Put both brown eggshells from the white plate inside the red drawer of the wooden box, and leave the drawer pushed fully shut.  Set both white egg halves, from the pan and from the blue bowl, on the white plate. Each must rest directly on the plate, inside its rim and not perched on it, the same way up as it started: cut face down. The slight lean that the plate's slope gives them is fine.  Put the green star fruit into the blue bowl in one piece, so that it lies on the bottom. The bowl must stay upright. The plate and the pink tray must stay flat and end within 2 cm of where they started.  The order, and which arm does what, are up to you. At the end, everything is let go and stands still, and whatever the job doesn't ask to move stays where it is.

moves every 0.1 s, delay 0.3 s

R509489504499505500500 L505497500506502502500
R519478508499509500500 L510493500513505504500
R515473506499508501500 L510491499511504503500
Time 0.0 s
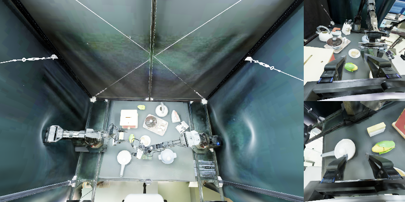C565 R461804276419559503522525594059 L457780302596527504508485401059

R520471505498510500500 L509493499511504503494
R529475507497512498500 L509494499511505504494
R533475510497513498500 L510494500512505504490
R535478509497513496500 L509495501512505505493
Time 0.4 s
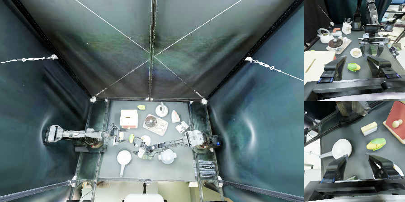C565 R468801281423562513535525590059 L459780302594533504504500400055

R538482508497513495500 L509496500513505505500
R540484506497513494500 L509496500513505505500
R541485504496511493500 L508498499512505506500
R542487502496510493500 L508498499511505506500
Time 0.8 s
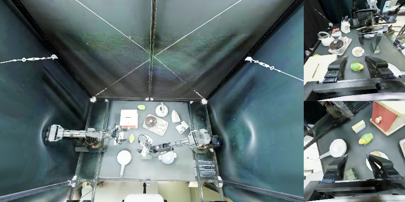C565 R479796285429567522549525583059 L461780303592539505499513401047

R542488501495510493500 L508497500510505505500
R529491499496507495500 L506497499507504503500
R530492497496506494500 L506497499508504504500
R535492496495506493500 L506498499509505505500
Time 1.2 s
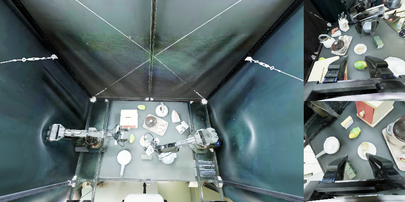C565 R494794287440575529563522575059 L462781303589546505492527404047

R541491494494507492500 L506498500511506505500
R529493494495505494500 L506496499508504503500
R530494492495504493500 L506496500508504503500
R534494490494503492500 L506498500509505505500
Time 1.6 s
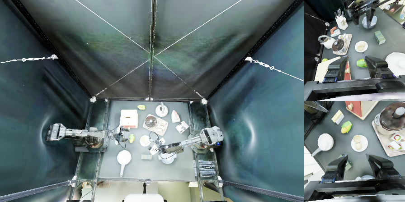C565 R506792287450581529571520568059 L463783304585552506485536408047

R540493489493504491500 L506499500510506506500
R529494491495503494500 L505497499507505504500
R529495490494502493500 L505497499507505504500
R534495487493501491500 L504498500507505504500
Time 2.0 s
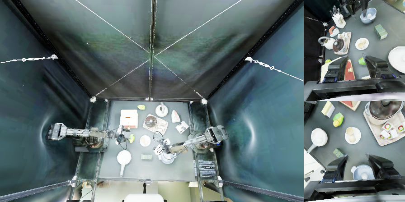C565 R517791285460588526576517562059 L463784304582557508477544413047

R539494485492501490500 L505499500509506505500
R528496488494501493500 L505497499506504504500
R528497487494500493500 L504497499506505504500
R533497485493499491500 L504498500508506505500
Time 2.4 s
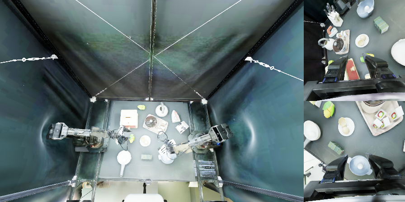C565 R529789281470593519580514559059 L463785305578562509469550419047

R539496482491499490500 L504499501509506506500
R528497486494499492500 L504497500506504504500
R529498486494498492500 L504498500506505504500
R533498484493497491500 L504498500507506505500
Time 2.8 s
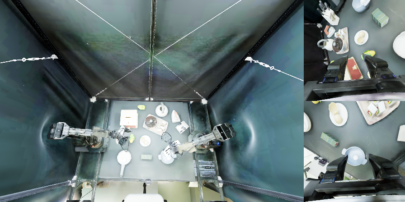C565 R540788277479597511581511558059 L463787306573568511460555426047

R539496483491497489500 L503499500508507506500
R528498487494498492500 L503497499506505504500
R528498487494498492500 L503498500506505504500
R533499485493497490500 L503498501507506505500
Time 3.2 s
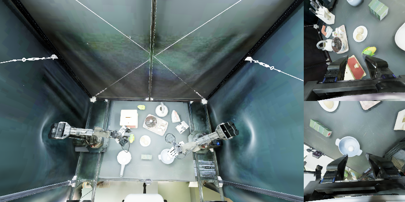C565 R551787272490599502580507559059 L463789307567573512450557435047

R540498484491496488500 L503499501508507507500
R541499484491495487500 L501501501509508509500
R542499485491495487500 L501501502510509510500
R533501488494496489500 L501500501508507507500
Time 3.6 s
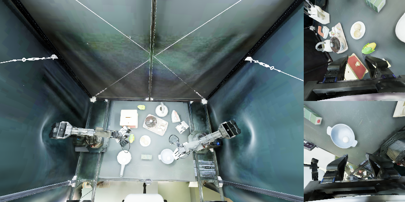C565 R562786267500600493579504561059 L462791308562577515441557443047

R518501493497498494500 L500500501508508508500
R508502497499499497500 L500501502510510510500
R503502498 L498502503511511512500
R502502499 L497503503511512513500
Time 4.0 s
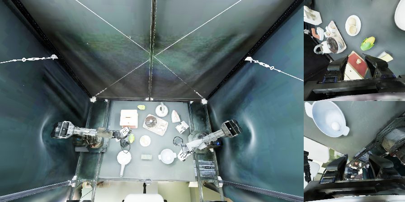C565 R573785264512598486577500564059 L461793309553583518429555455047

R501502499 L496503504511512514500
R501502499 L496504504510511514500
R501502499 L495504504509511514500
R501502499 L494504504509511514500
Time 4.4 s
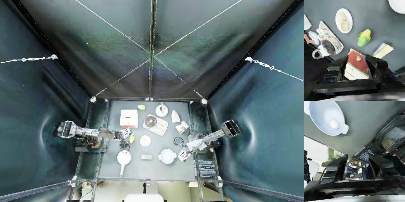C565 R574785263512598485577500564059 L458796311540589523415545473047

R501502499 L497501502506507509500
R501502499 L498500501504506507500
R501502499 L499499500503506506500
R501502499 L498500501504506507500
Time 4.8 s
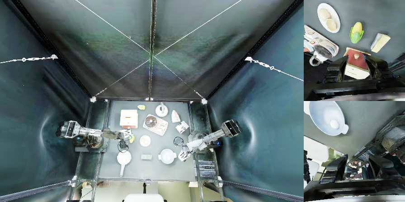C565 R574785263512598485577500564059 L455799313527592528406531488047

R501502499 L499500501503505506500
R501502499 L504497499502503503500
R501502499 L508494498
R501502499 L509493497
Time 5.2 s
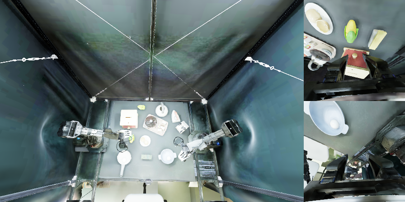C565 R574785263512598485577500564059 L453801314519593531403522495047

R501502499 L507495498
R501502499 L506495498
R501502499 L505495498
R501502499 L504495498
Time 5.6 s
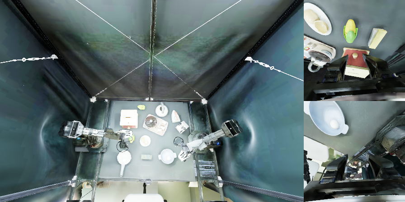C565 R574785263512598485577500564059 L454800314518593531402520496047

R501502499 L504495498
R501502499 L504495498
R501502499 L504495498
R501502499 L504495498
L503496498
L503496499
L502497499
L501498499
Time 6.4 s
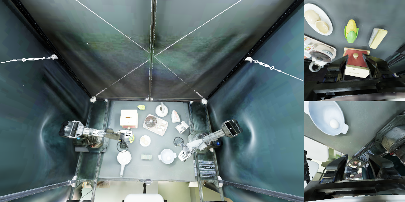C565 R574785263513598485576500565059 L455800314519593531402521496047

hold
hold
hold
hold
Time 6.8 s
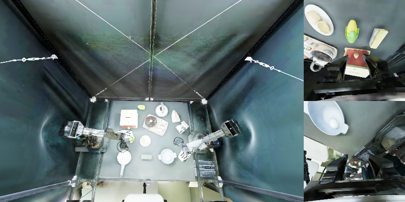C565 R574786263513598485576500565059 L455799313519593531402521497047

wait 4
L497510511500500502500
L494521521500499504500
L492521521500498504500
L492522520500498503500
L494523519
L494522518
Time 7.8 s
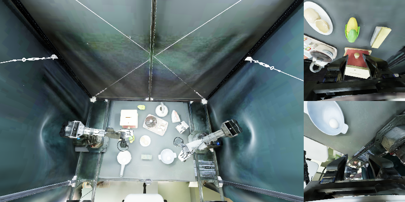C565 R574786263513598485576499565059 L455802317518593531402520496047

L493519514
L493514508500500502494
L493510505500500502494
L493507503499500503488
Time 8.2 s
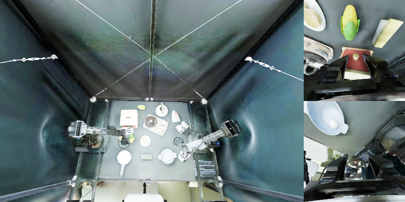C565 R574786263513598485576499565059 L455808322518593531402521496047

L493506503499499503488
L493506503500499502488
L494505502500499502488
L494506502500499502488
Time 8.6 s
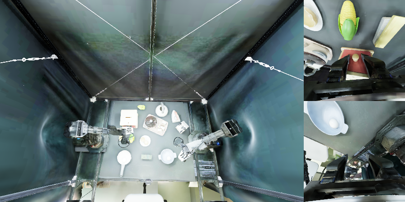C565 R574786263513598485576499565059 L455809323518593531402520497032

L494506501499499502488
L495506488500499502489
L496505476500500502494
L500503465500501501494
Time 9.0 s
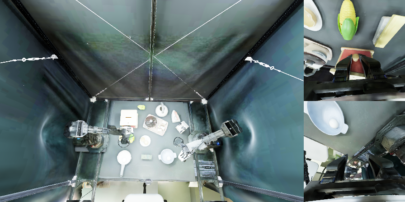C565 R574786263513598485576499565059 L455809323518593531402520497020

L504501462500501500494
L503501467500501500504
L503501473
L502501484500501501521
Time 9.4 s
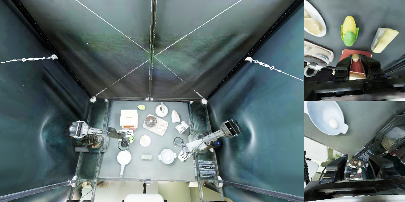C565 R574786263513598485576499565059 L455809314518593531402520496020

L502501492500501501521
L501501498500500501513
L499502500
L500488494500499500500
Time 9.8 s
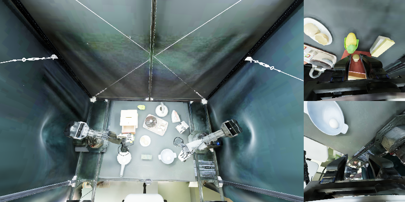C565 R574786263513598485576499565059 L456809307519593531402521498039

L500473488500499499500
L501463486498495499500
L501461489496490501500
L505469495495484503500
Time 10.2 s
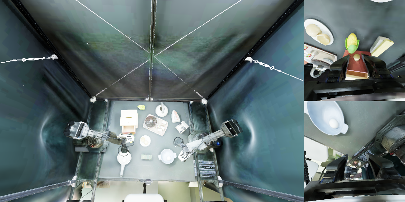C565 R574786263513598485576499565059 L457805305519593531402521497040

L509476500494481504500
L516485501493479504511
L521491502493479504511
L529499501493479503506
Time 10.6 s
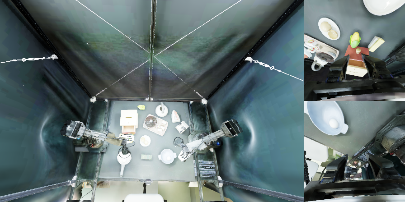C565 R574786263513598485576499565059 L459793302513595529404519481040

L535506500493479503500
L537513500494480502500
L537516500494482502500
L531514500495486501500
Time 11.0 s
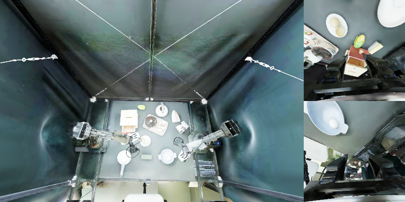C565 R574786263513598485576499565059 L469791302503597522411513456050

L525515501495486502500
L521515501495486501500
L517514502496487501500
L511509502497491501500
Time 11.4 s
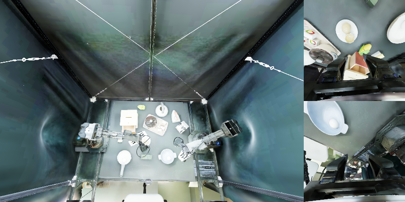C565 R574786263513598485576499565059 L480796301498599516420508440050

L507508503497492501500
L505508502497492500500
L504508503497491500500
L504508503498492500500
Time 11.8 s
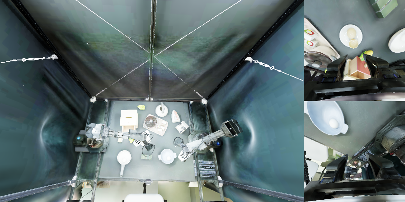C565 R574786263513598485576499565059 L485801300494599512428504431050

L504507503498493500500
L503505503498494500500
L505502503499496499500
L507500503
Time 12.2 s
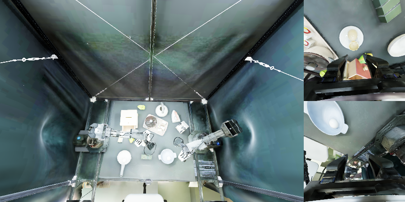C565 R574786263513598485576499565059 L486804300492599509434501425050

L506499503
L503498503
L502498503
L501498504
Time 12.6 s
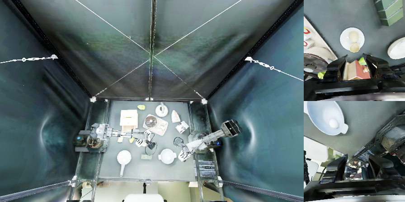C565 R574786263513598485576499565059 L487805300492599508435501424050

L501498504
L501498504
L501498504
L501498504
L501498504
L501498504
L500499504
L500499503
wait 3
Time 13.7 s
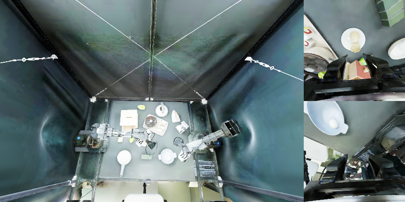C565 R574786263513598485576499565059 L488805301493599508436501423050

L507506491497505499500
L515513482495510497500
L521520477494514495500
L524522476493515494500
L514527481495511497500
L503530488498505500500
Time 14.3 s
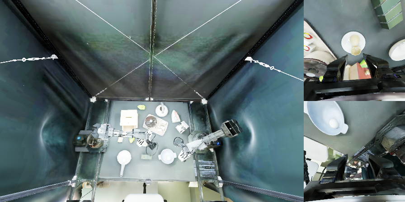C565 R574786263513598485576499565059 L491808298496600504430500429050

L498526493
L496522494
L495514495
L495509495
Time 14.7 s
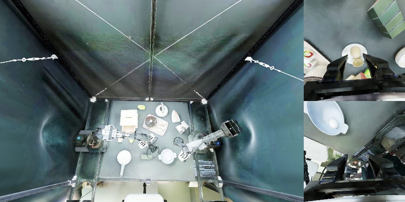C565 R574786263513598485576499565059 L495817294499600500425499434050

L495505495500502501494
L495506495500502501494
L495505495500502501488
L495505495500502502488
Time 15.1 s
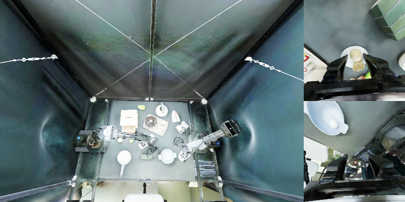C565 R574786263513598485576499565059 L496819294499600500425499434048

L495504495500502502488
L495504495500502502488
L495504495500502501494
L496504495500502501494
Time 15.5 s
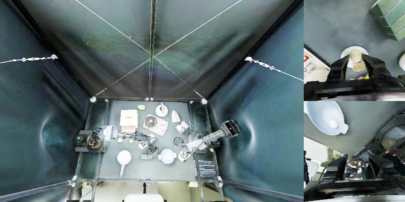C565 R574786263513598485576499565059 L495820294499600500425500434038

L500484495500502500494
L504464495500502498504
L503454496501505498500
L502450498503509498500
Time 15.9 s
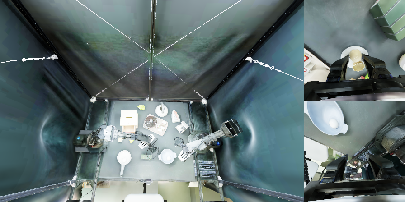C565 R574786263513598485576499565059 L495819294498600500425499434038

L487454504506515500500
L475456511508519502500
L464456521508518502500
L457459528507516502500
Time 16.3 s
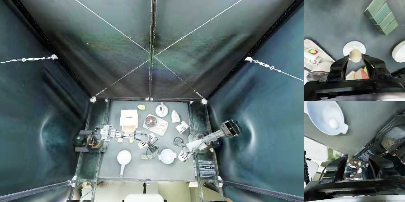C565 R574786263513598485576499565059 L494806295498600504420500441038

L453461530507514501500
L452464532506512501500
L456471529506511501500
L461477525505510502500
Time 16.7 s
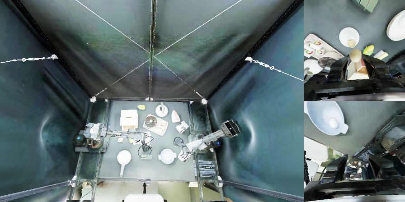C565 R574786263513598485576499565059 L479790304498599514408503461038

L464481522505509502500
L475489514503506502500
L477493514504508502500
L476496514505510503500
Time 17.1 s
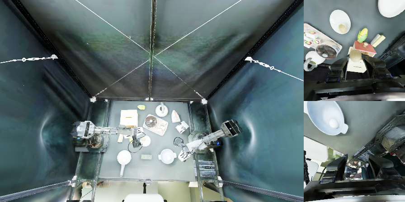C565 R574786263513598485576499565059 L467781312499598519404505471038

L476496515505510503500
L480497513504508502500
L484505509505510503500
L489511506506512503500
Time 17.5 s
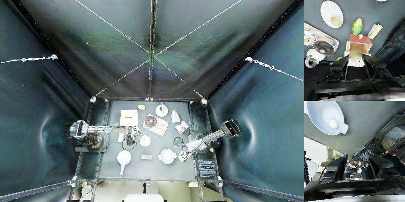C565 R574786263513598485576499565059 L460778316500597524402505481038

L492512503506512503500
L495512500504508503500
L497512498502505503500
L499513498501503503500
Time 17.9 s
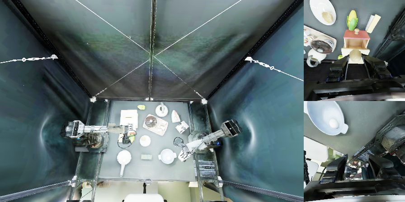C565 R574786263513598485576499565059 L456779319501596529400504492038

L499514498500503503500
L499514498500502504500
L498511497500502504500
L498509498500502503500
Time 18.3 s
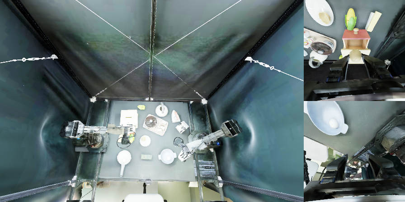C565 R574786263513598485576499565059 L456781319502595531400504495038

L498508498500502503500
L497508498500502503500
L497507498501502503500
L497507498501502503500
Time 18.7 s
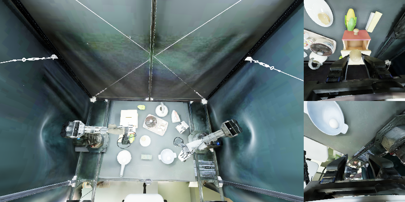C565 R574786263513598485576499565059 L456782319502595530400503495038

L497507498500501503500
L498507498500502503500
L498506498500502503500
L498506498
L498506499500501503500
L498506499
L498506498500502503500
L498506498500502503500
L495518498501502504500
L493530497501502505500
L492541499501502505500
L493545502501501504500
L494535502501501503500
L495534505500501503500
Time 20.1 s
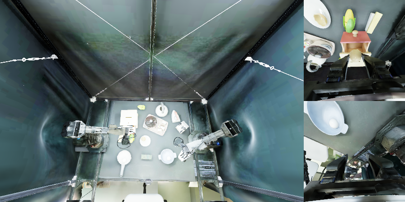C565 R574786263513598485576499565059 L455789319500595531400501496038

L495537509
L494538511500500503500
L493535511
L493528508
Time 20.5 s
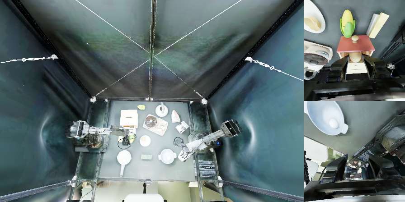C565 R574786263513598485576499565059 L455800320500595531400501497038

L493523506
L493517503500501503514
L493512500500501503507
L493509499500501503500
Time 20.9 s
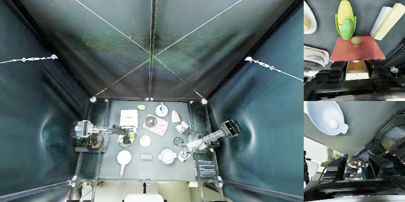C565 R574786263513598485576499565059 L455808323500595531400501497038

L493509499500500504500
L498491493500501502500
L502473487500502500500
L503454482
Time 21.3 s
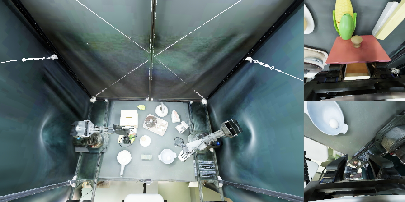C565 R574786263513598485576499565059 L455810324500595531400501496044

L503445481
L510451482495502501512
L518459483491501502512
L526478479491501502506
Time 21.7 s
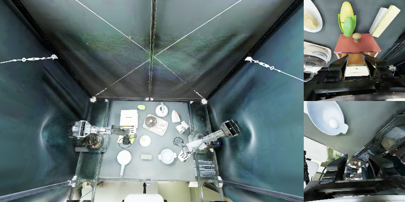C565 R574786263513598485576499565059 L456796320501595531400502496044

L531494477492501502500
L533505474493503502500
L523506480496503502500
L524509480496503501500
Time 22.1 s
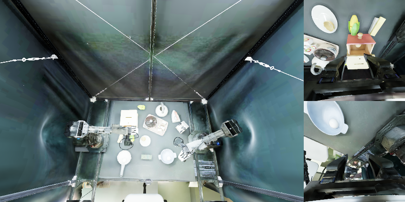C565 R574786263513598485576499565059 L464786314500598522400501496056

L528513478495502501500
L532515476494502501500
L531522477493502501500
L528527479492502500500
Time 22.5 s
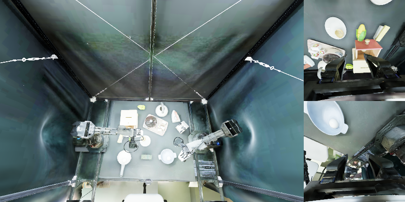C565 R574786263513598485576499565059 L473788308500599516400501497056

L524528482492502500500
L516519488494501500500
L507519492496501501500
L502520496496501501500
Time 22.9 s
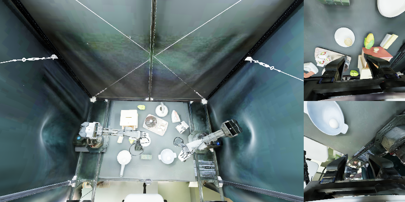C565 R574786263513598485576499565059 L483796302500600507400501498056

L500520497496501501500
L496520499497501503500
L495518499498501503500
L495515499498501502500
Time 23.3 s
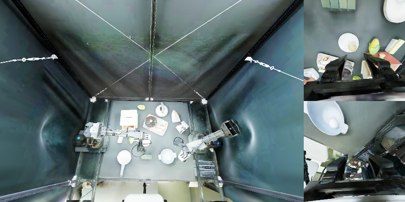C565 R574786263513598485576499565059 L486801300501600502400501498056

L498510499
L501505500
L504502499500501501500
L506500500
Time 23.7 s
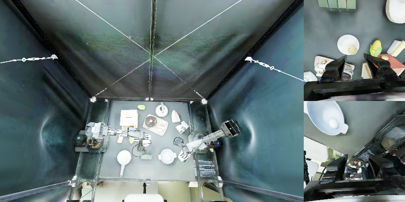C565 R574786263513598485576499565059 L486804299500600500400500499056

L504500500
L502501500
hold
hold
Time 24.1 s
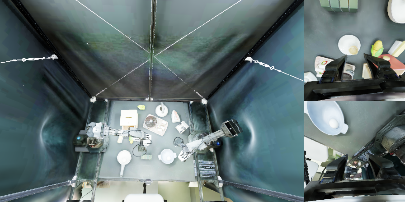C565 R574786263513598485576499565059 L488804299500600500400500499056

L499502500
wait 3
L499516501
L497531501499501502500
L496528501
L495525501
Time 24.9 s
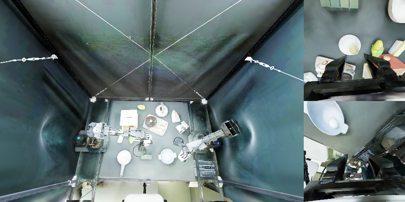C565 R574786263513598485576499565059 L488805299500600500400500499056

L496526501
L496525500
L495520500
L495513500
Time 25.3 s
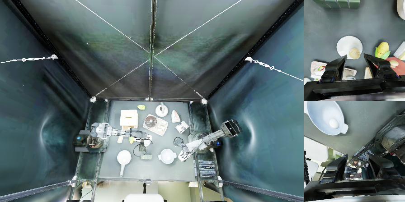C565 R574786263513598485576499565059 L488814300499600500400499500056

L495509500
L495505500500500502494
L495504500500500502494
L496504500500500501488
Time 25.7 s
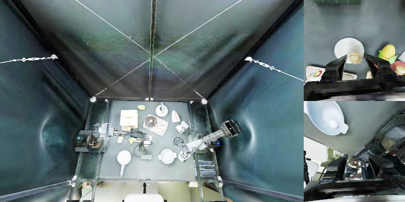C565 R574786263513598485576499565059 L488819300499600500400499500056

L496504500500500501488
L496504500500500501488
L496504500500500501488
R491492500500500500494 L496504500500500501488
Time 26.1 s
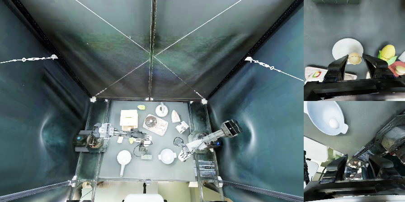C565 R574786263513598485576499565059 L488819300499600500400499500042

R483485501500500500494 L496504500500500501488
R470491501500501501491 L499489499500500500494
R462501502500501501494 L502475499500500499494
R462507503 L505467499500500497494
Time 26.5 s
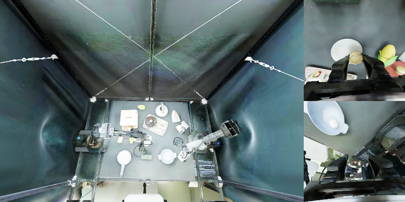C565 R573784263514598486576499565054 L488819300499600500400499500034

R463510503 L506458500500500496504
R463513503 L502454500
R462515503 L500453500
R464517504 L496453503500499498500
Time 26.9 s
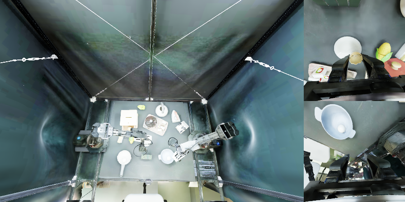C565 R561786263515598486576498565049 L488812300499600500400499500034

R465518504 L491455506
R466520504 L488454509500499497500
R477512503 L492468507
R486512503 L485474509500499498500
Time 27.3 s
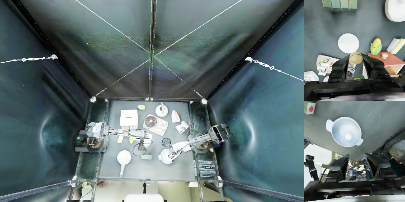C565 R549795263515598486576497565049 L486796301499600500400499499034

R491515503500501501500 L477476512
R493520504500501500500 L468474515500499501500
R492512503 L465478518
R491503502499500501500 L463481519
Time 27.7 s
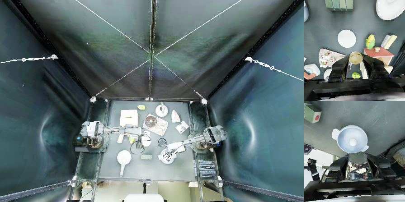C565 R544801263515598486576498565049 L481787305501600500400501499034

R489496501 L464483519500499500500
R490494501 L463487519
R493495502 L463491519500499500500
R495495502 L466494517
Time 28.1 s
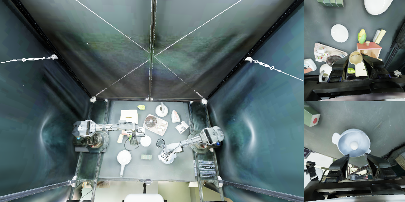C565 R543803263516598486575497566049 L471780310501600500400501498034

R495495502 L474497513
R495495502 L480505509500499501500
R496496502 L484511506
R496496502 L486513505500499500500
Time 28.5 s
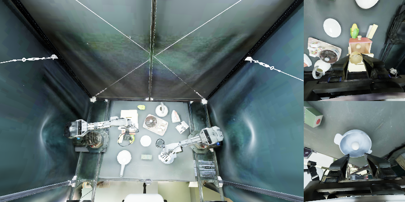C565 R542803263516598486575497566049 L460777316502600501400502497034

R496496502 L488512505
R496496502 L492509503
R496496502 L495509501
R497496502 L498510500499500502500
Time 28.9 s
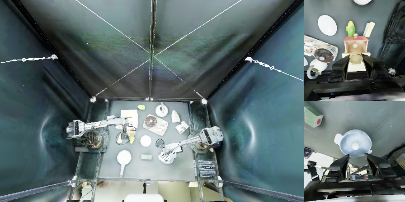C565 R542803263516598486575497566049 L456779318502600501400502496034

R497496502 L498511500
R497496501 L498513500499500503500
R497496501 L498514499499500503500
R497496501 L497512499
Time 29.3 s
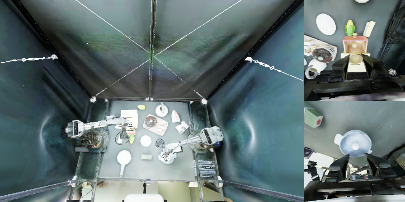C565 R542803263516598486575497566049 L455781319503600501400503496034

R497496501 L497509499
R497496501 L497507499
R497496501 L497506499
R497496501 L497506499
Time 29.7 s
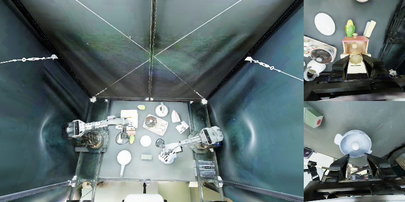C565 R542803263516598486575497566049 L456783319502600501400502496034

R497497501 L497506499
R498497501 L497506499
R499497500 L497506499
R500498500 L498505499
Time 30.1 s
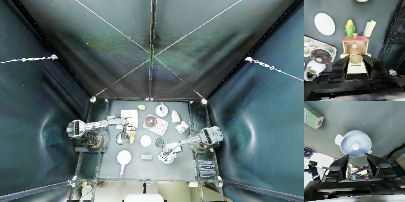C565 R541803264515598486576498565049 L456783319502600501400502496034

L499503500
hold
hold
R500498500
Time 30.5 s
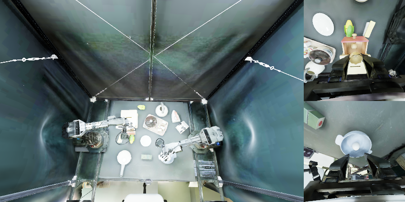C565 R541803264515598486576498565049 L455784319500600500400500496034

hold
hold
hold
hold
hold
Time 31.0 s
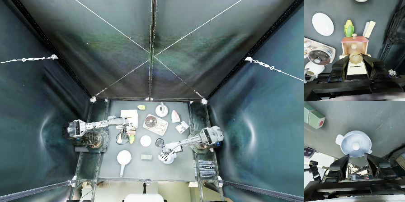C565 R541802264514598486576499565049 L455784319500600500400500496034

R507509497503494502500 L499514497
R513519493506488504500 L499528493500501500500
R515528491507485504500 L500537494
R514532490506486503500 L501540495
R510525495504491501500 L501529496
R508528498503495499500 L501526496
R507533500502498498500 L501528496
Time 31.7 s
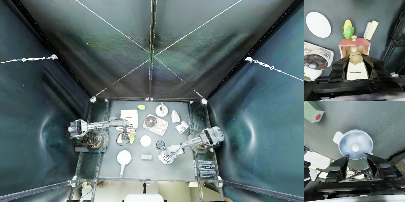C565 R543808261509599493567499575049 L455796318500600500400500496034

R508533499502498498500 L501525497
R507527499 L500520497
R507518499501498498500 L500511497500501500514
R507512499501498498500 L500505497500501500514
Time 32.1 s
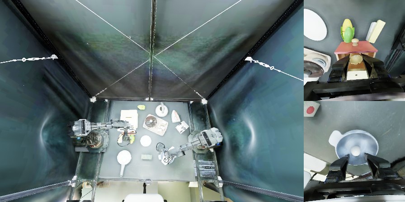C565 R544816261508600495565499576049 L455805318500600500400500496034

R507510500501499497494 L500502498500501500510
R507509499501499497494 L500501498
R507508499501499497488 L503485498501501498500
R506507499501499498488 L505471499501501497500
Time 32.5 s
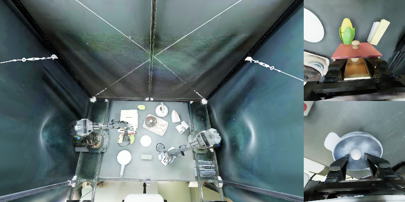C565 R544819261508600495564499577046 L455808318500600499400500496047

R506507499501499498488 L508463501501500496500
R507507499501499498488 L508459499502500496500
R507507499501499497494 L506455497502501497500
R507506499501499497494 L504452495503501498500
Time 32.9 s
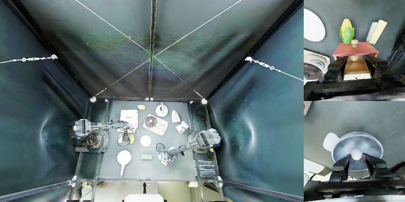C565 R544820261508600495564499577037 L455801318501600500400501496048

R507507499501499497494 L503466496502501498500
R507507499501499498504 L502479483506501498500
R507507500 L501487470510501499500
R507506499 L500489459513502500500
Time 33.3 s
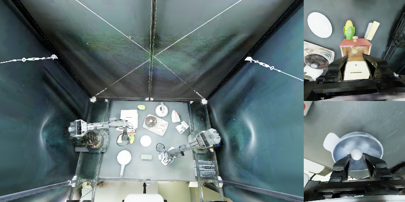C565 R544820261508600495564499577037 L455789317501600502400501495048

R503494499 L499505462514503501500
R500481500500500500500 L499519470515502501500
R495472499 L500526475515502501500
R494464499 L500530489514502501500
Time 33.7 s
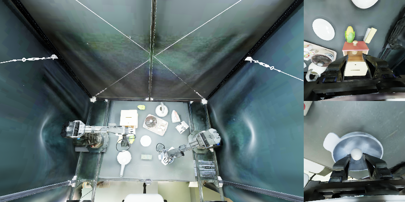C565 R545820261509599495564498577037 L455788306501599515400501495048

R496460500 L501533501513503500500
R497461501 L501531510512502499500
R497468502500507501500 L501525518510501500500
R496474502500513501500 L500519525509501500500
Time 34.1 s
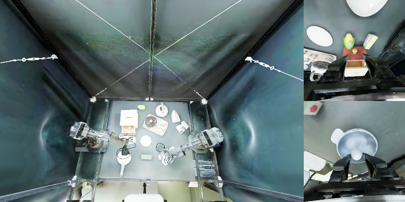C565 R544808260509600495563499578037 L455798301499595531400500496048

R494481504500518501500 L500512533509500500500
R491486506500520501500 L499507539509499500500
R488492509500522500500 L499505542509500499500
R486496511500522499500 L499505543509500499500
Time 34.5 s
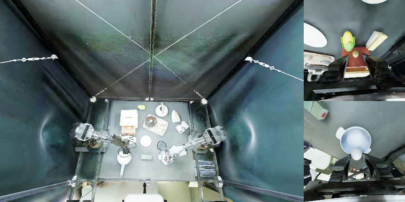C565 R543798262508600494573499569037 L455806308499591541400500497048

R482497515500522499500 L499505541509500500500
R479498517500522499500 L500504539509500500500
R476501520500522499500 L499502525506501500500
R473502523500522499500 L500500512503501500500
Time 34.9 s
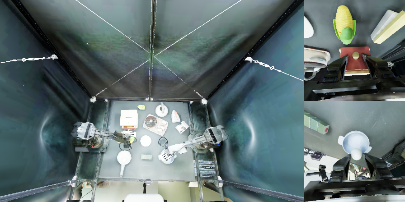C565 R539795266505600492588499547037 L455808322499587550400501496048

R471504525500522499500 L500500504
R468505527500521499500 L500499503
R477505519501514499500 L500499503
R477506520500514499500 L500498503
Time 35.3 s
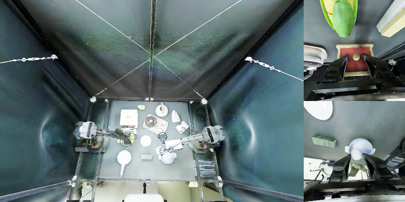C565 R531795274503599490598499521037 L455809328499585553400500497048

R474507522500515499500 L500498503
R475507521500514499500 L500498503
R474507524500516499500 L500498503
R471508524500517499500 L500498503
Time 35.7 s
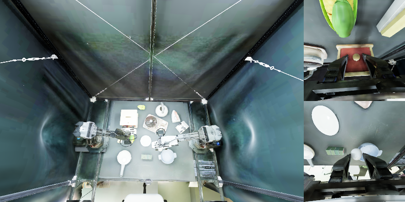C565 R522795281501599490600500503037 L455810328499585553400500497048

R477507520500514499500 L499499503
R477508521500515499500 L500499502
R475509522500518499500
R473510523500522499500
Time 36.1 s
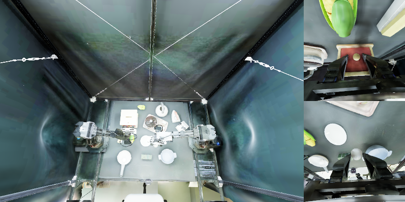C565 R514797290499599489599499484037 L455809328499584554400500498048

R475511523500522500500
R478511520501522500500
R481512517501522500500
R485513513500522499500
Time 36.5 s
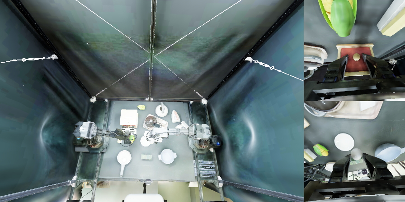C565 R506799297497599489592498460037 L455809328499584554400500498048

R488513511500521500500
R494515507500519499500
R498515503501515499500
R501515500500511498500
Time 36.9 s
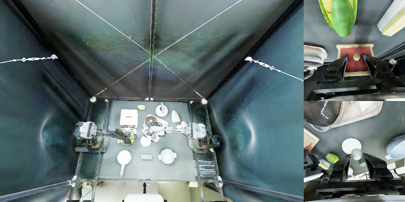C565 R501803301495599490577498437037 L455809328499584554400500498048

R504515499500508497500
R501511499500504498500
R498507499
R496505499
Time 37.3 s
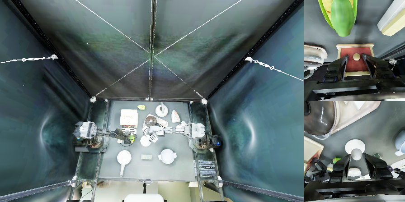C565 R500805302493599491566498425037 L455809328499584554400500498048

R495503499
R496502499
R498502499
R499503499
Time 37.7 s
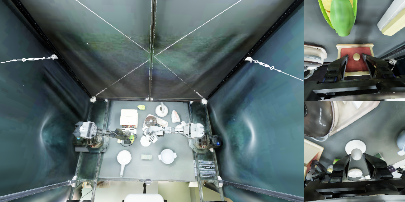C565 R499806303493599491566498425037 L455809328499584554400500497048

R499504499
R499504499
R499503499
R499503499
R499503499
R499502498
R500502499
R500501499
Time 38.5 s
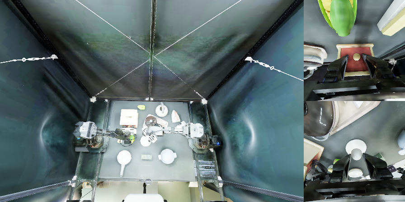C565 R499807303493599491565498424037 L455809328499584554400500497048

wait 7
R504512499 L499493486495503499508
R508523498 L499486472491507499508
R510523498 L500487474492506499505
R509522498 L493492470490508499500
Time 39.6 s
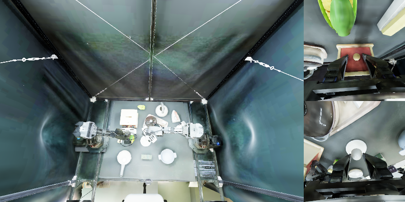C565 R498807303493599491565498424037 L454809328499585553400500497051

R507522498 L484495467488509500500
R506521498 L483496468488509500500
R505517498 L480499468488509501500
R505515498 L476501468487509501500
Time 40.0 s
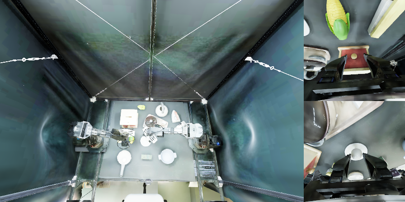C565 R500814303493599492564498424037 L451805319503591542400500505056

R505514498 L476501469487509501500
R505510498 L476507470487509500500
R506507498 L476514469486510501500
R506506498 L484512477490507501500
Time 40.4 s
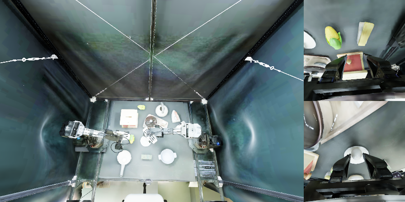C565 R500818303493599492564499423037 L443805310505596529401500515056

R506506498500500498514 L491522486495504501500
R505506498500500498513 L496532491498502501500
R505505499500499498509 L498532493
R506504498 L499525495
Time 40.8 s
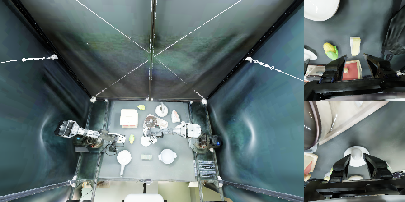C565 R500819303492599492564499423040 L436809303506598517402502522056

R505503498 L499515496500502501494
R504503498 L500508497500501501494
R502488499500500500500 L500504496500501501488
R499473500500500501500 L500503496500502501488
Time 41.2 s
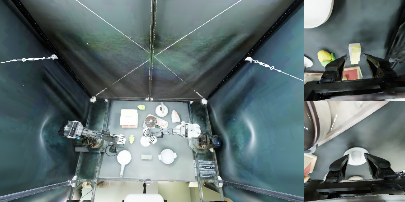C565 R500820303493599492564498423049 L435818302505599516402502522054

R497465500501500503500 L500502496500502501488
R495459501502495504500 L500502496500501501488
R497460501504490503500 L500502497500501501488
R498464503506484502500 L500502497499501501488
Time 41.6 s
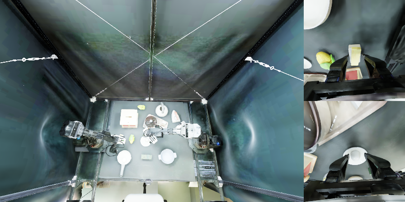C565 R500816303494599492564498424049 L435818302505598517402501522037

R498467505507481502500 L501502497499501500494
R498471512508480502509 L505500502500495500494
R497472517508480502509 L509499507499489499494
R496476522508480502505 L510498511499485498504
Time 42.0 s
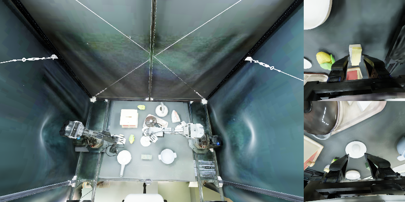C565 R499806304494600496576502435049 L435818302505598517402501522036

R496479525508480501500 L509499512499484499500
R494480531508481502500 L507500507500490499519
R494481536508481501500 L506500502500496500519
R493483540508481501500 L506500499500499500512
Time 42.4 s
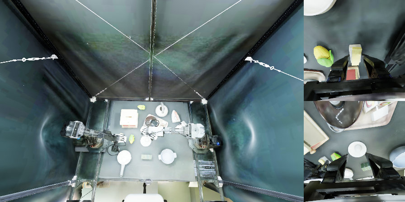C565 R498800309494600504591507458057 L437818306503598517400502507036

R493485543508481501500 L505500498
R492488545508482500500 L506485497499500498500
R492490547508482500500 L507471497
R494492536506488501500 L507472497499501497500
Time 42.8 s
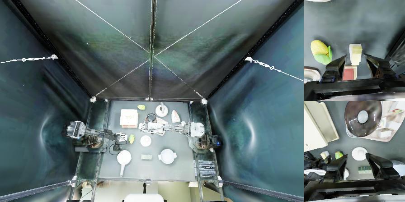C565 R494794320490599511598511484057 L437818307502598517400502503054

R495493534506488501500 L507470491494500498495
R493493535506484501500 L508466485489500499495
R495495527505488501500 L508474487490499499500
R496494527505491501500 L509482478491500500500
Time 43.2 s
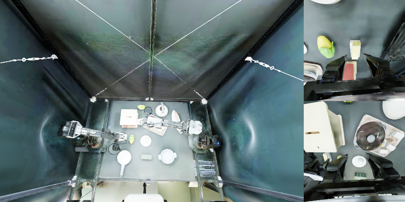C565 R491791332488598517599512504057 L437810306503599516400503503052

R496494526505490501500 L512486466490501500500
R495494528505488501500 L514486458489502501500
R495494531505487501500 L515487454490502500500
R495493532506487501500 L515489454491501500500
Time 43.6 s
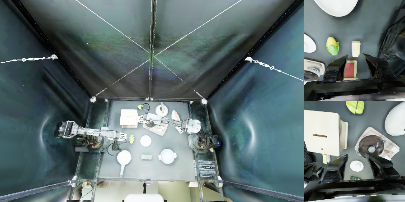C565 R489790340484597520597511523057 L439802299502600503400502501050

R495492531506488502500 L515489454491501499500
R494493530506487502500 L515490454491501500500
R494492532506487502500 L515491453492501500500
R495493533505488501500 L514492453492501500500
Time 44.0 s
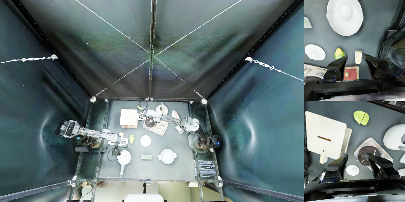C565 R487788349480595523591509540057 L443798285502600493400502501050

R495493533505488501500 L514495452490501499500
R495495532505487501500 L515497451489501499500
R495495530505487502500 L515498452489500499500
R494496532506485502500 L511508461486499500500
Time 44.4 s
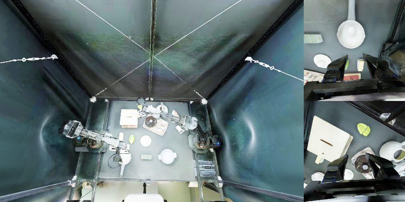C565 R484787357476594525584507554057 L446797273501599485400501501050

R493497534507483502500 L508519469484499501500
R494500534508482502500 L505520482488499501500
R494502532508481503500 L502516492494498501500
R496507528507481502500 L500509495
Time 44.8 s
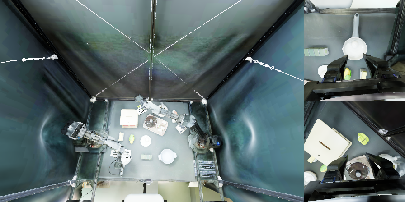C565 R482788366471592526571502570057 L449800260501596471400501501050

R497510525506481501500 L500504495
R498512521506481502500 L501502496
R498512519507481503500 L501501496
R499515515507482503500 L501501496
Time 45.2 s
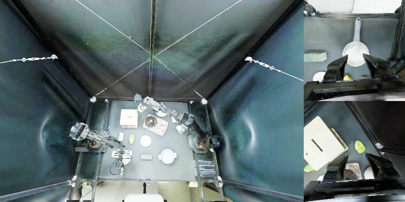C565 R480792374465590526550495586057 L450804259500594467400500499050

R500518511506483501500 L501500496
R501514508504489501500 L501500496
R503512506503492501500 L501500496
R503510504502492501500 L501500496
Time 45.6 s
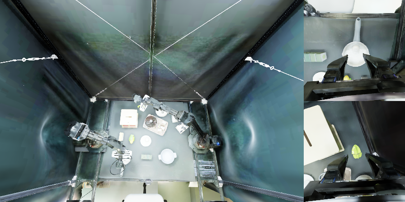C565 R478797378457587524527487595057 L450804259500594467400500499050

R503510505502493501500 L501500496
R503509505502495501500 L501500496
R504509504502496501500 L501500496
R502503505501498502500 L501500496
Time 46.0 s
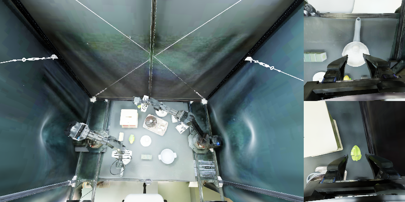C565 R478801378454586522516484597057 L450804259500594467400500499050

R500498507 L501500496
R498496508 L501500496
R499494508 L501500496
R500493507 L501500496
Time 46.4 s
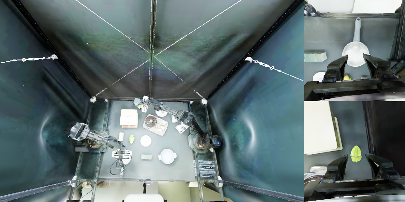C565 R478804378452585521512482598057 L450804259500594467400500499050

R501493507 L501500496
R501494506 L501500497
R501493506 L501500497
R501493506 L501500497
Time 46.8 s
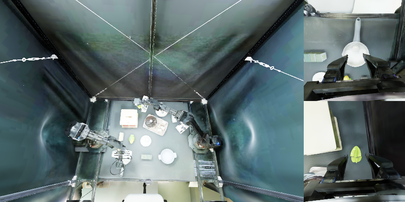C565 R477804378453586521512482598057 L450804259500594466400500499050

R501493506 L501500497
R501493506 L501500497
R501494506 L501500498
R500494504 L501500498
R499495502
R499496501
R499496500
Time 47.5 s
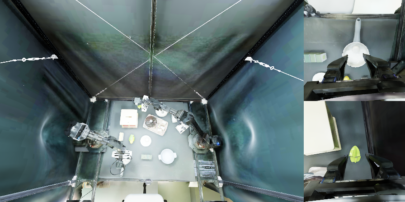C565 R478804380452585522513482598057 L450804259500594466400500499050

R499496500
R499496500
R499496500
R499496500
R499496500
R499496500
R500496500
R499497500
R500497501
R500497501
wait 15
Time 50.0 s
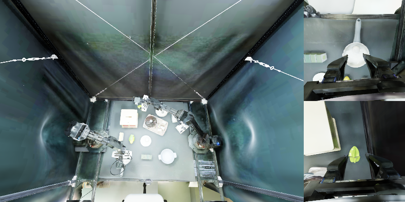C565 R478803380452585522513482598057 L450804258500594466400500499050

R498515497
R497530494500500499500
R498537493
R500545492498499497500
R501553491497499496500
R502549490497499496500
R502544490497499496500
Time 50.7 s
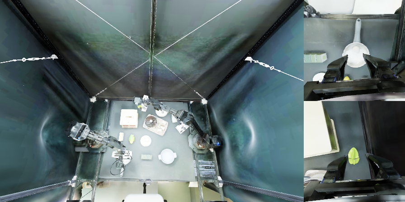C565 R476806381450583524514480597057 L450804258500594466400500499050

R502534490498499496500
R503530491498499496500
R506529492498499496494
R505526492498499496494
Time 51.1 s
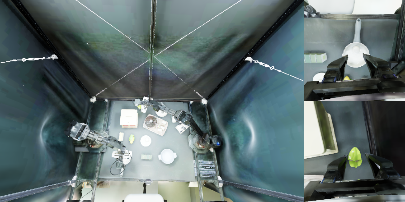C565 R475813381449583524514481597057 L450804258500594466400500499050

R504524493498499496488
R504523493497499496488
R504522494497499496488
R504521493498499496488
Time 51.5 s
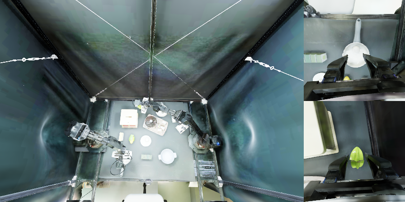C565 R476815380450583524514481597049 L450804258500594466400500499050

R504522494498500497488 L499507494507501499500
R503522494498500497488 L499514488513501498500
R502507495498500497494 L497520488512502498500
R501492496499499498494 L495524494507502500500
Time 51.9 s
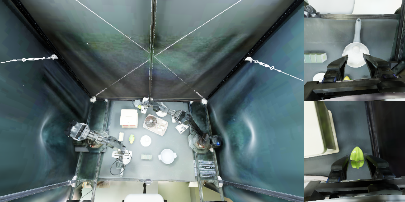C565 R476815380450583523513481597043 L450805258501595468400500498050

R498480497500499499494 L495525501504501501500
R497466498500500500504 L494522503
R498458497 L494518503
R499456496 L494515502
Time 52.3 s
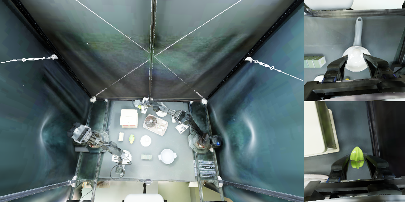C565 R476813380452585522512481597043 L450811255502597478400502500050

R499472497 L495510502
R501473493499500499500 L495507502
R503470488 L495505502
R504462485498501499500 L495505502
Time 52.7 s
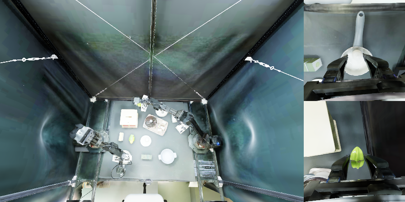C565 R476799380451584523513481597043 L450816255501598479400501500050

R502473488 L495504502
R506481479498500499500 L495504502501500501494
R511484471497500498500 L495503502501500501494
R515484464497500497500 L495504502501500501488
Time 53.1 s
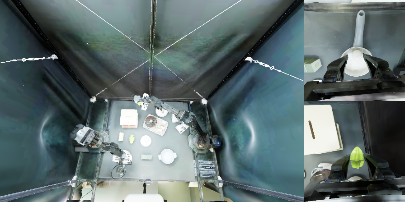C565 R478788378452585522514483598043 L450816255501598479400501500050

R516491460497499496500 L494504502500500501488
R518497458497499496500 L494504502501500501488
R519501457497500497500 L494503502501500501488
R519506457498500497500 L496502502501500501488
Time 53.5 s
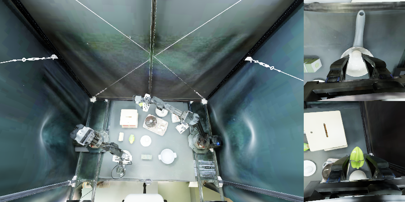C565 R483780369453586520514485598043 L450816255502598479400502500034

R520509458498500497500 L496502502501500501488
R520512457498500497500 L495503502501500501494
R520513457498500497500 L495503502500500501494
R520514457498499496500 L496502501500500501494
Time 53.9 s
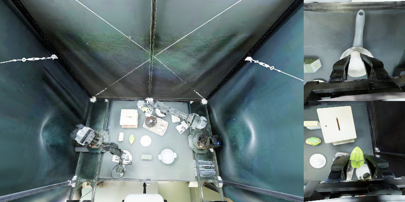C565 R490778355454587519515487598043 L449817255502598479400502500031

R520515458498499496500 L495502502500499501504
R520515458498499496500 L498490501
R521515458498500496500 L500478500500500499500
R521516458498500496500 L504467498499500497500
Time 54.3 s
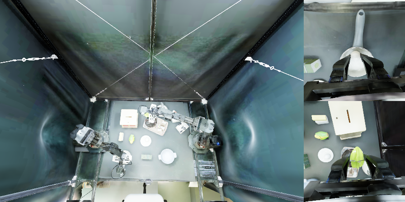C565 R496778342455588518515488598043 L449817255502598478400502500031

R521516458498499496500 L506466500499502497500
R521517458498499496500 L505469502499505498500
R521517459498499496500 L505473505500506499500
R521518459498499496500 L512478513500509500500
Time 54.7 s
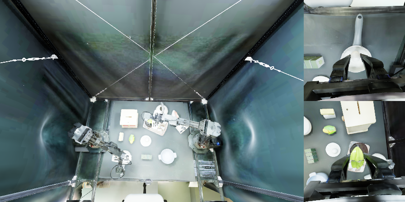C565 R503778328456588516516490598043 L450809255502598478400503501031

R521518459498499495500 L519483520501511500500
R522518459499499495500 L523487525501512501500
R522519460499499495500 L526491527501510501500
R523519459499499495500 L528493529501509501500
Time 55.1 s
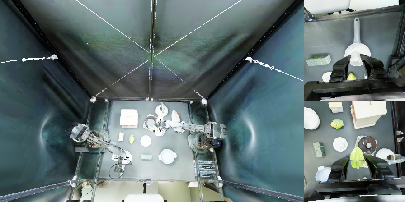C565 R510779315456589514517493598043 L453801258500598478401503514031

R522518460499499495500 L530493530501508501500
R523518460499499494500 L530495531501508501500
R523519460499499494500 L531496531500507501500
R523519461500499494500 L531497531500507501500
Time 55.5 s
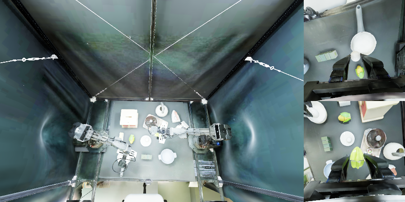C565 R516780301457589512517495598043 L462798267496598480404502527031

R523520461500499494500 L530498531500507501500
R523520462501499494500 L530499531500507500500
R523521462501498494500 L530499531500507500500
R523524463501498494500 L529501530501509500500
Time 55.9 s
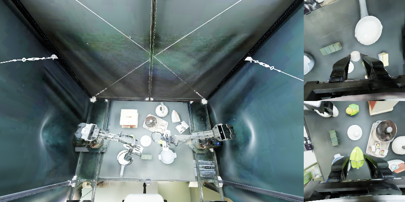C565 R523781287458590510518498598043 L473797277493598480407501537031

R522527465502498494500 L526503528501510501500
R520528470502499494500 L522504525500510501500
R517526477503499494500 L518502520500508500500
R514528484503499494500 L512505515500507500500
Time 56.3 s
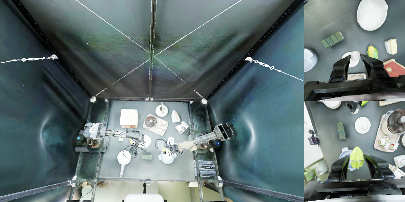C565 R530783274459591508518500598043 L483798287490598482413500548031

R511530489502499493500 L508507510500507500500
R510532491502499493500 L505507507500507500500
R509530493503499494500 L503506507500505500500
R509528493503499494500 L503504507500504500500
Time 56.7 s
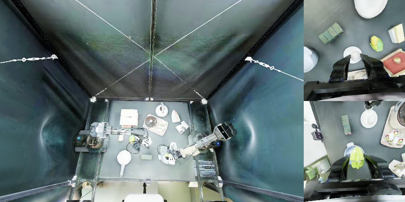C565 R533786267460592506518501598043 L488801292488598483418500558031

R509527494503498494500 L503503506501504500500
R507527498503499494500 L504500505
R507528500503499494500 L504498504
R507529500504499494500 L505497503
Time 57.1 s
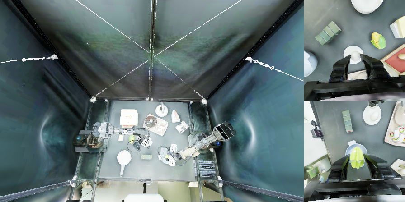C565 R534790264461592505518502598043 L489804293486598484422499563031

R506525501504499495500 L503497503
R507522501504499495500 L501497503
R507520501504499495500 L500497503
R507520501504498495500 L500496503
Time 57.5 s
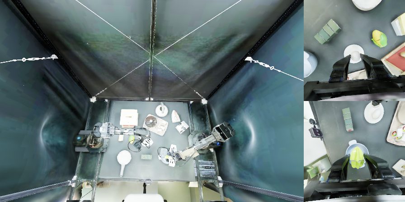C565 R534792264461592505519502598043 L490804294486598484423499564031

R507520501504498494500 L500497502
R507519501504498495500 L500497502
R507519501503499495500 L500497502
R507519501504498495500 L500497502
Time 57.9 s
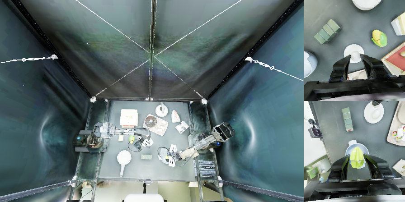C565 R534792264461592506519502598043 L490804294485598484423499564031

R507519501504498495500 L500497502
R506518501504499495500 L500497501
R506519501504499494500 L501497500
R506519501503499494500 L500497500
R506518501503498495500 L501497500
R506518501503499495500 L501497500
R506518501504499495500 L500498500
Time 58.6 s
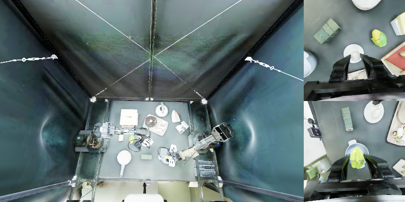C565 R535793264462592506519502598043 L490804294485598484423499564031

R505517502504499495500 L500498500
R506517501504499495500 L500498500
R506518501503499495500 L500498500
R506518501503498495500 L500498500
R505517501503498495500 L500498500
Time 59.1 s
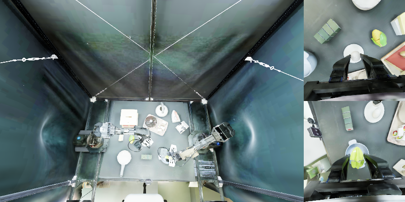C565 R535793264462592506519502598043 L490804294485598484423499564031

R505518502504499495500 L500498500
R505517502504499495500
R506518502504499495500
R506518502504499495500
R505517501503499495500
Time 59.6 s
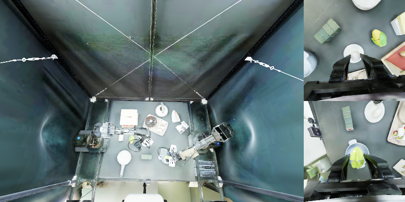C565 R535793264462592505518502598043 L490804294486598484423499564031

R505517501503499495500
R506518502504499495500
R505518502504499495500
R505517501504499495500
R508530502505498494500 L491507491499506500500
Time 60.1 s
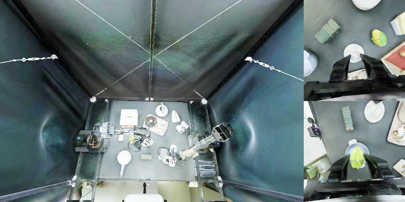C565 R535793264462592506519502598043 L490804294486598484423499564031

R510543503506498492500 L483514482499513501500
R511554504506498492500 L484523483500511502500
R512559503505498492500 L488529485500507502500
R511553503505498493500 L492527492500503502500
R512549504504498493500 L494526497500501503500
R512549504504498494500 L495525500500500503500
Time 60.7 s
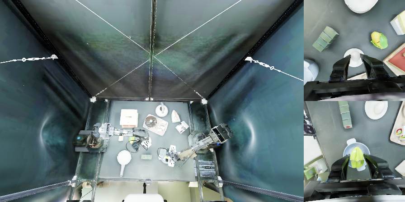C565 R535805264465593508518499598043 L486809290485598486430500572031

R511544504504498495500 L502520504
R512538504504498495500 L508515507500500501500
R513529504504498494514 L508511506
R514525504504499494511 L505508505
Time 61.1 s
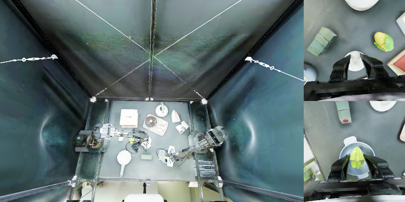C565 R535814264465593508518498598043 L486814290484598486431500572031

R515523504504499493507 L502507501500500501520
R514520504503498494500 L501507501500500502520
R513519504503498494500 L501506501500500501512
R513519504504498494500 L500506501
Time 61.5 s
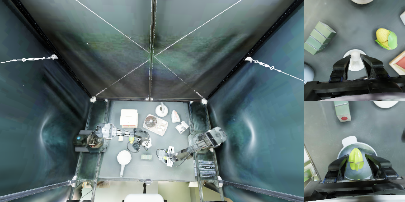C565 R535817264465593508518498598053 L488815292485598486430500572037

R510504503503499495500 L500506501
R506488501503499497500 L500506501
R503482499 L500506501
R504469500 L500490500
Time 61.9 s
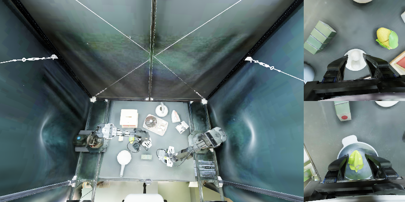C565 R536817264466594508518498598053 L489815292485598486430500572050

R508458500502498497500 L502473500500500500500
R522452506501499498505 L497457501500500499509
R535454511500500498505 L492445501500500498509
R539466512 L479450502500500499505
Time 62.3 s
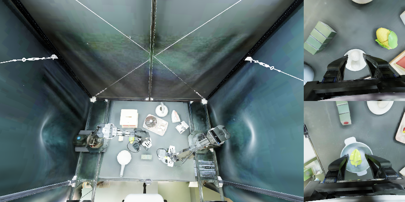C565 R536803264465593509518498598053 L488813292484598486431499572050

R540480512502499497500 L467457503
R527498508503499496500 L470473502
R515509504503498495500 L478485501
R507516502504499494500 L486494501
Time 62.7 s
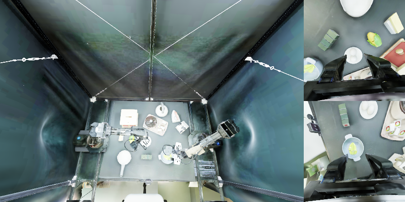C565 R546784268462592506519502598057 L482796292486598486432501573058

R505516501504499495500 L489497501
R505516502504499495500 L490497501
R504517502504499495500 L490497501
R504516501504499495500 L490497500
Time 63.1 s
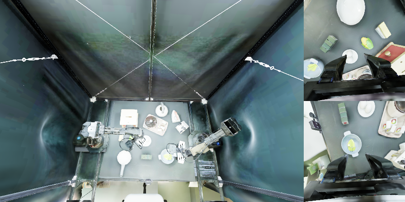C565 R549782269462592505519502598057 L477791293486598486432501573058

R504516501504499495500 L493498501
R504516502504499495500 L495501501
R504516502504499495500 L496502501
R504516501504499495500 L497503500
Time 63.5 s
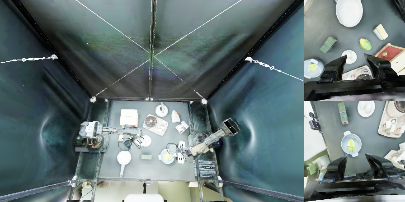C565 R549782269462592505518502598057 L475789293486598486432501573058

R504516501504499495500 L497502500
R504516502504499495500 L498502500
R504516502504499495500 L498502500
R504516501504499495500 L497503500
R504516501504499495500 L497503500
R504516502504499495500 L498502500
R504516502504499495500 L498502500
R504516501504499495500 L498503500
R504516501504499495500 L498503500
R504516501504499495500 L498503500
R504516502504499495500 L498502500
R504516502504499495500 L498502500
R503514501503499496500 L498503500
R503513501503499496500 L498503500
R502513500503499496500 L498502500
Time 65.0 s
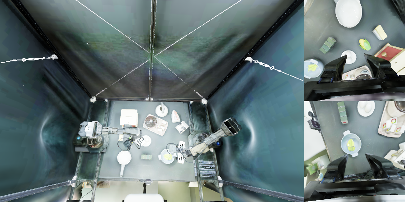C565 R549783269462592506518502598057 L474789293486598486431501573058

R502512500503499496500 L498502500
R503512501503499496500 L499502500
R503512501503499496500 L499502500
R502511500503499496500 L499502500
R503512501503499496500 L499502500
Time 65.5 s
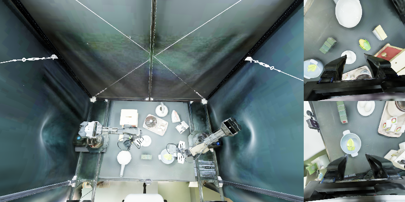C565 R550783269463593506518501598057 L474789293486598486431501573058

done
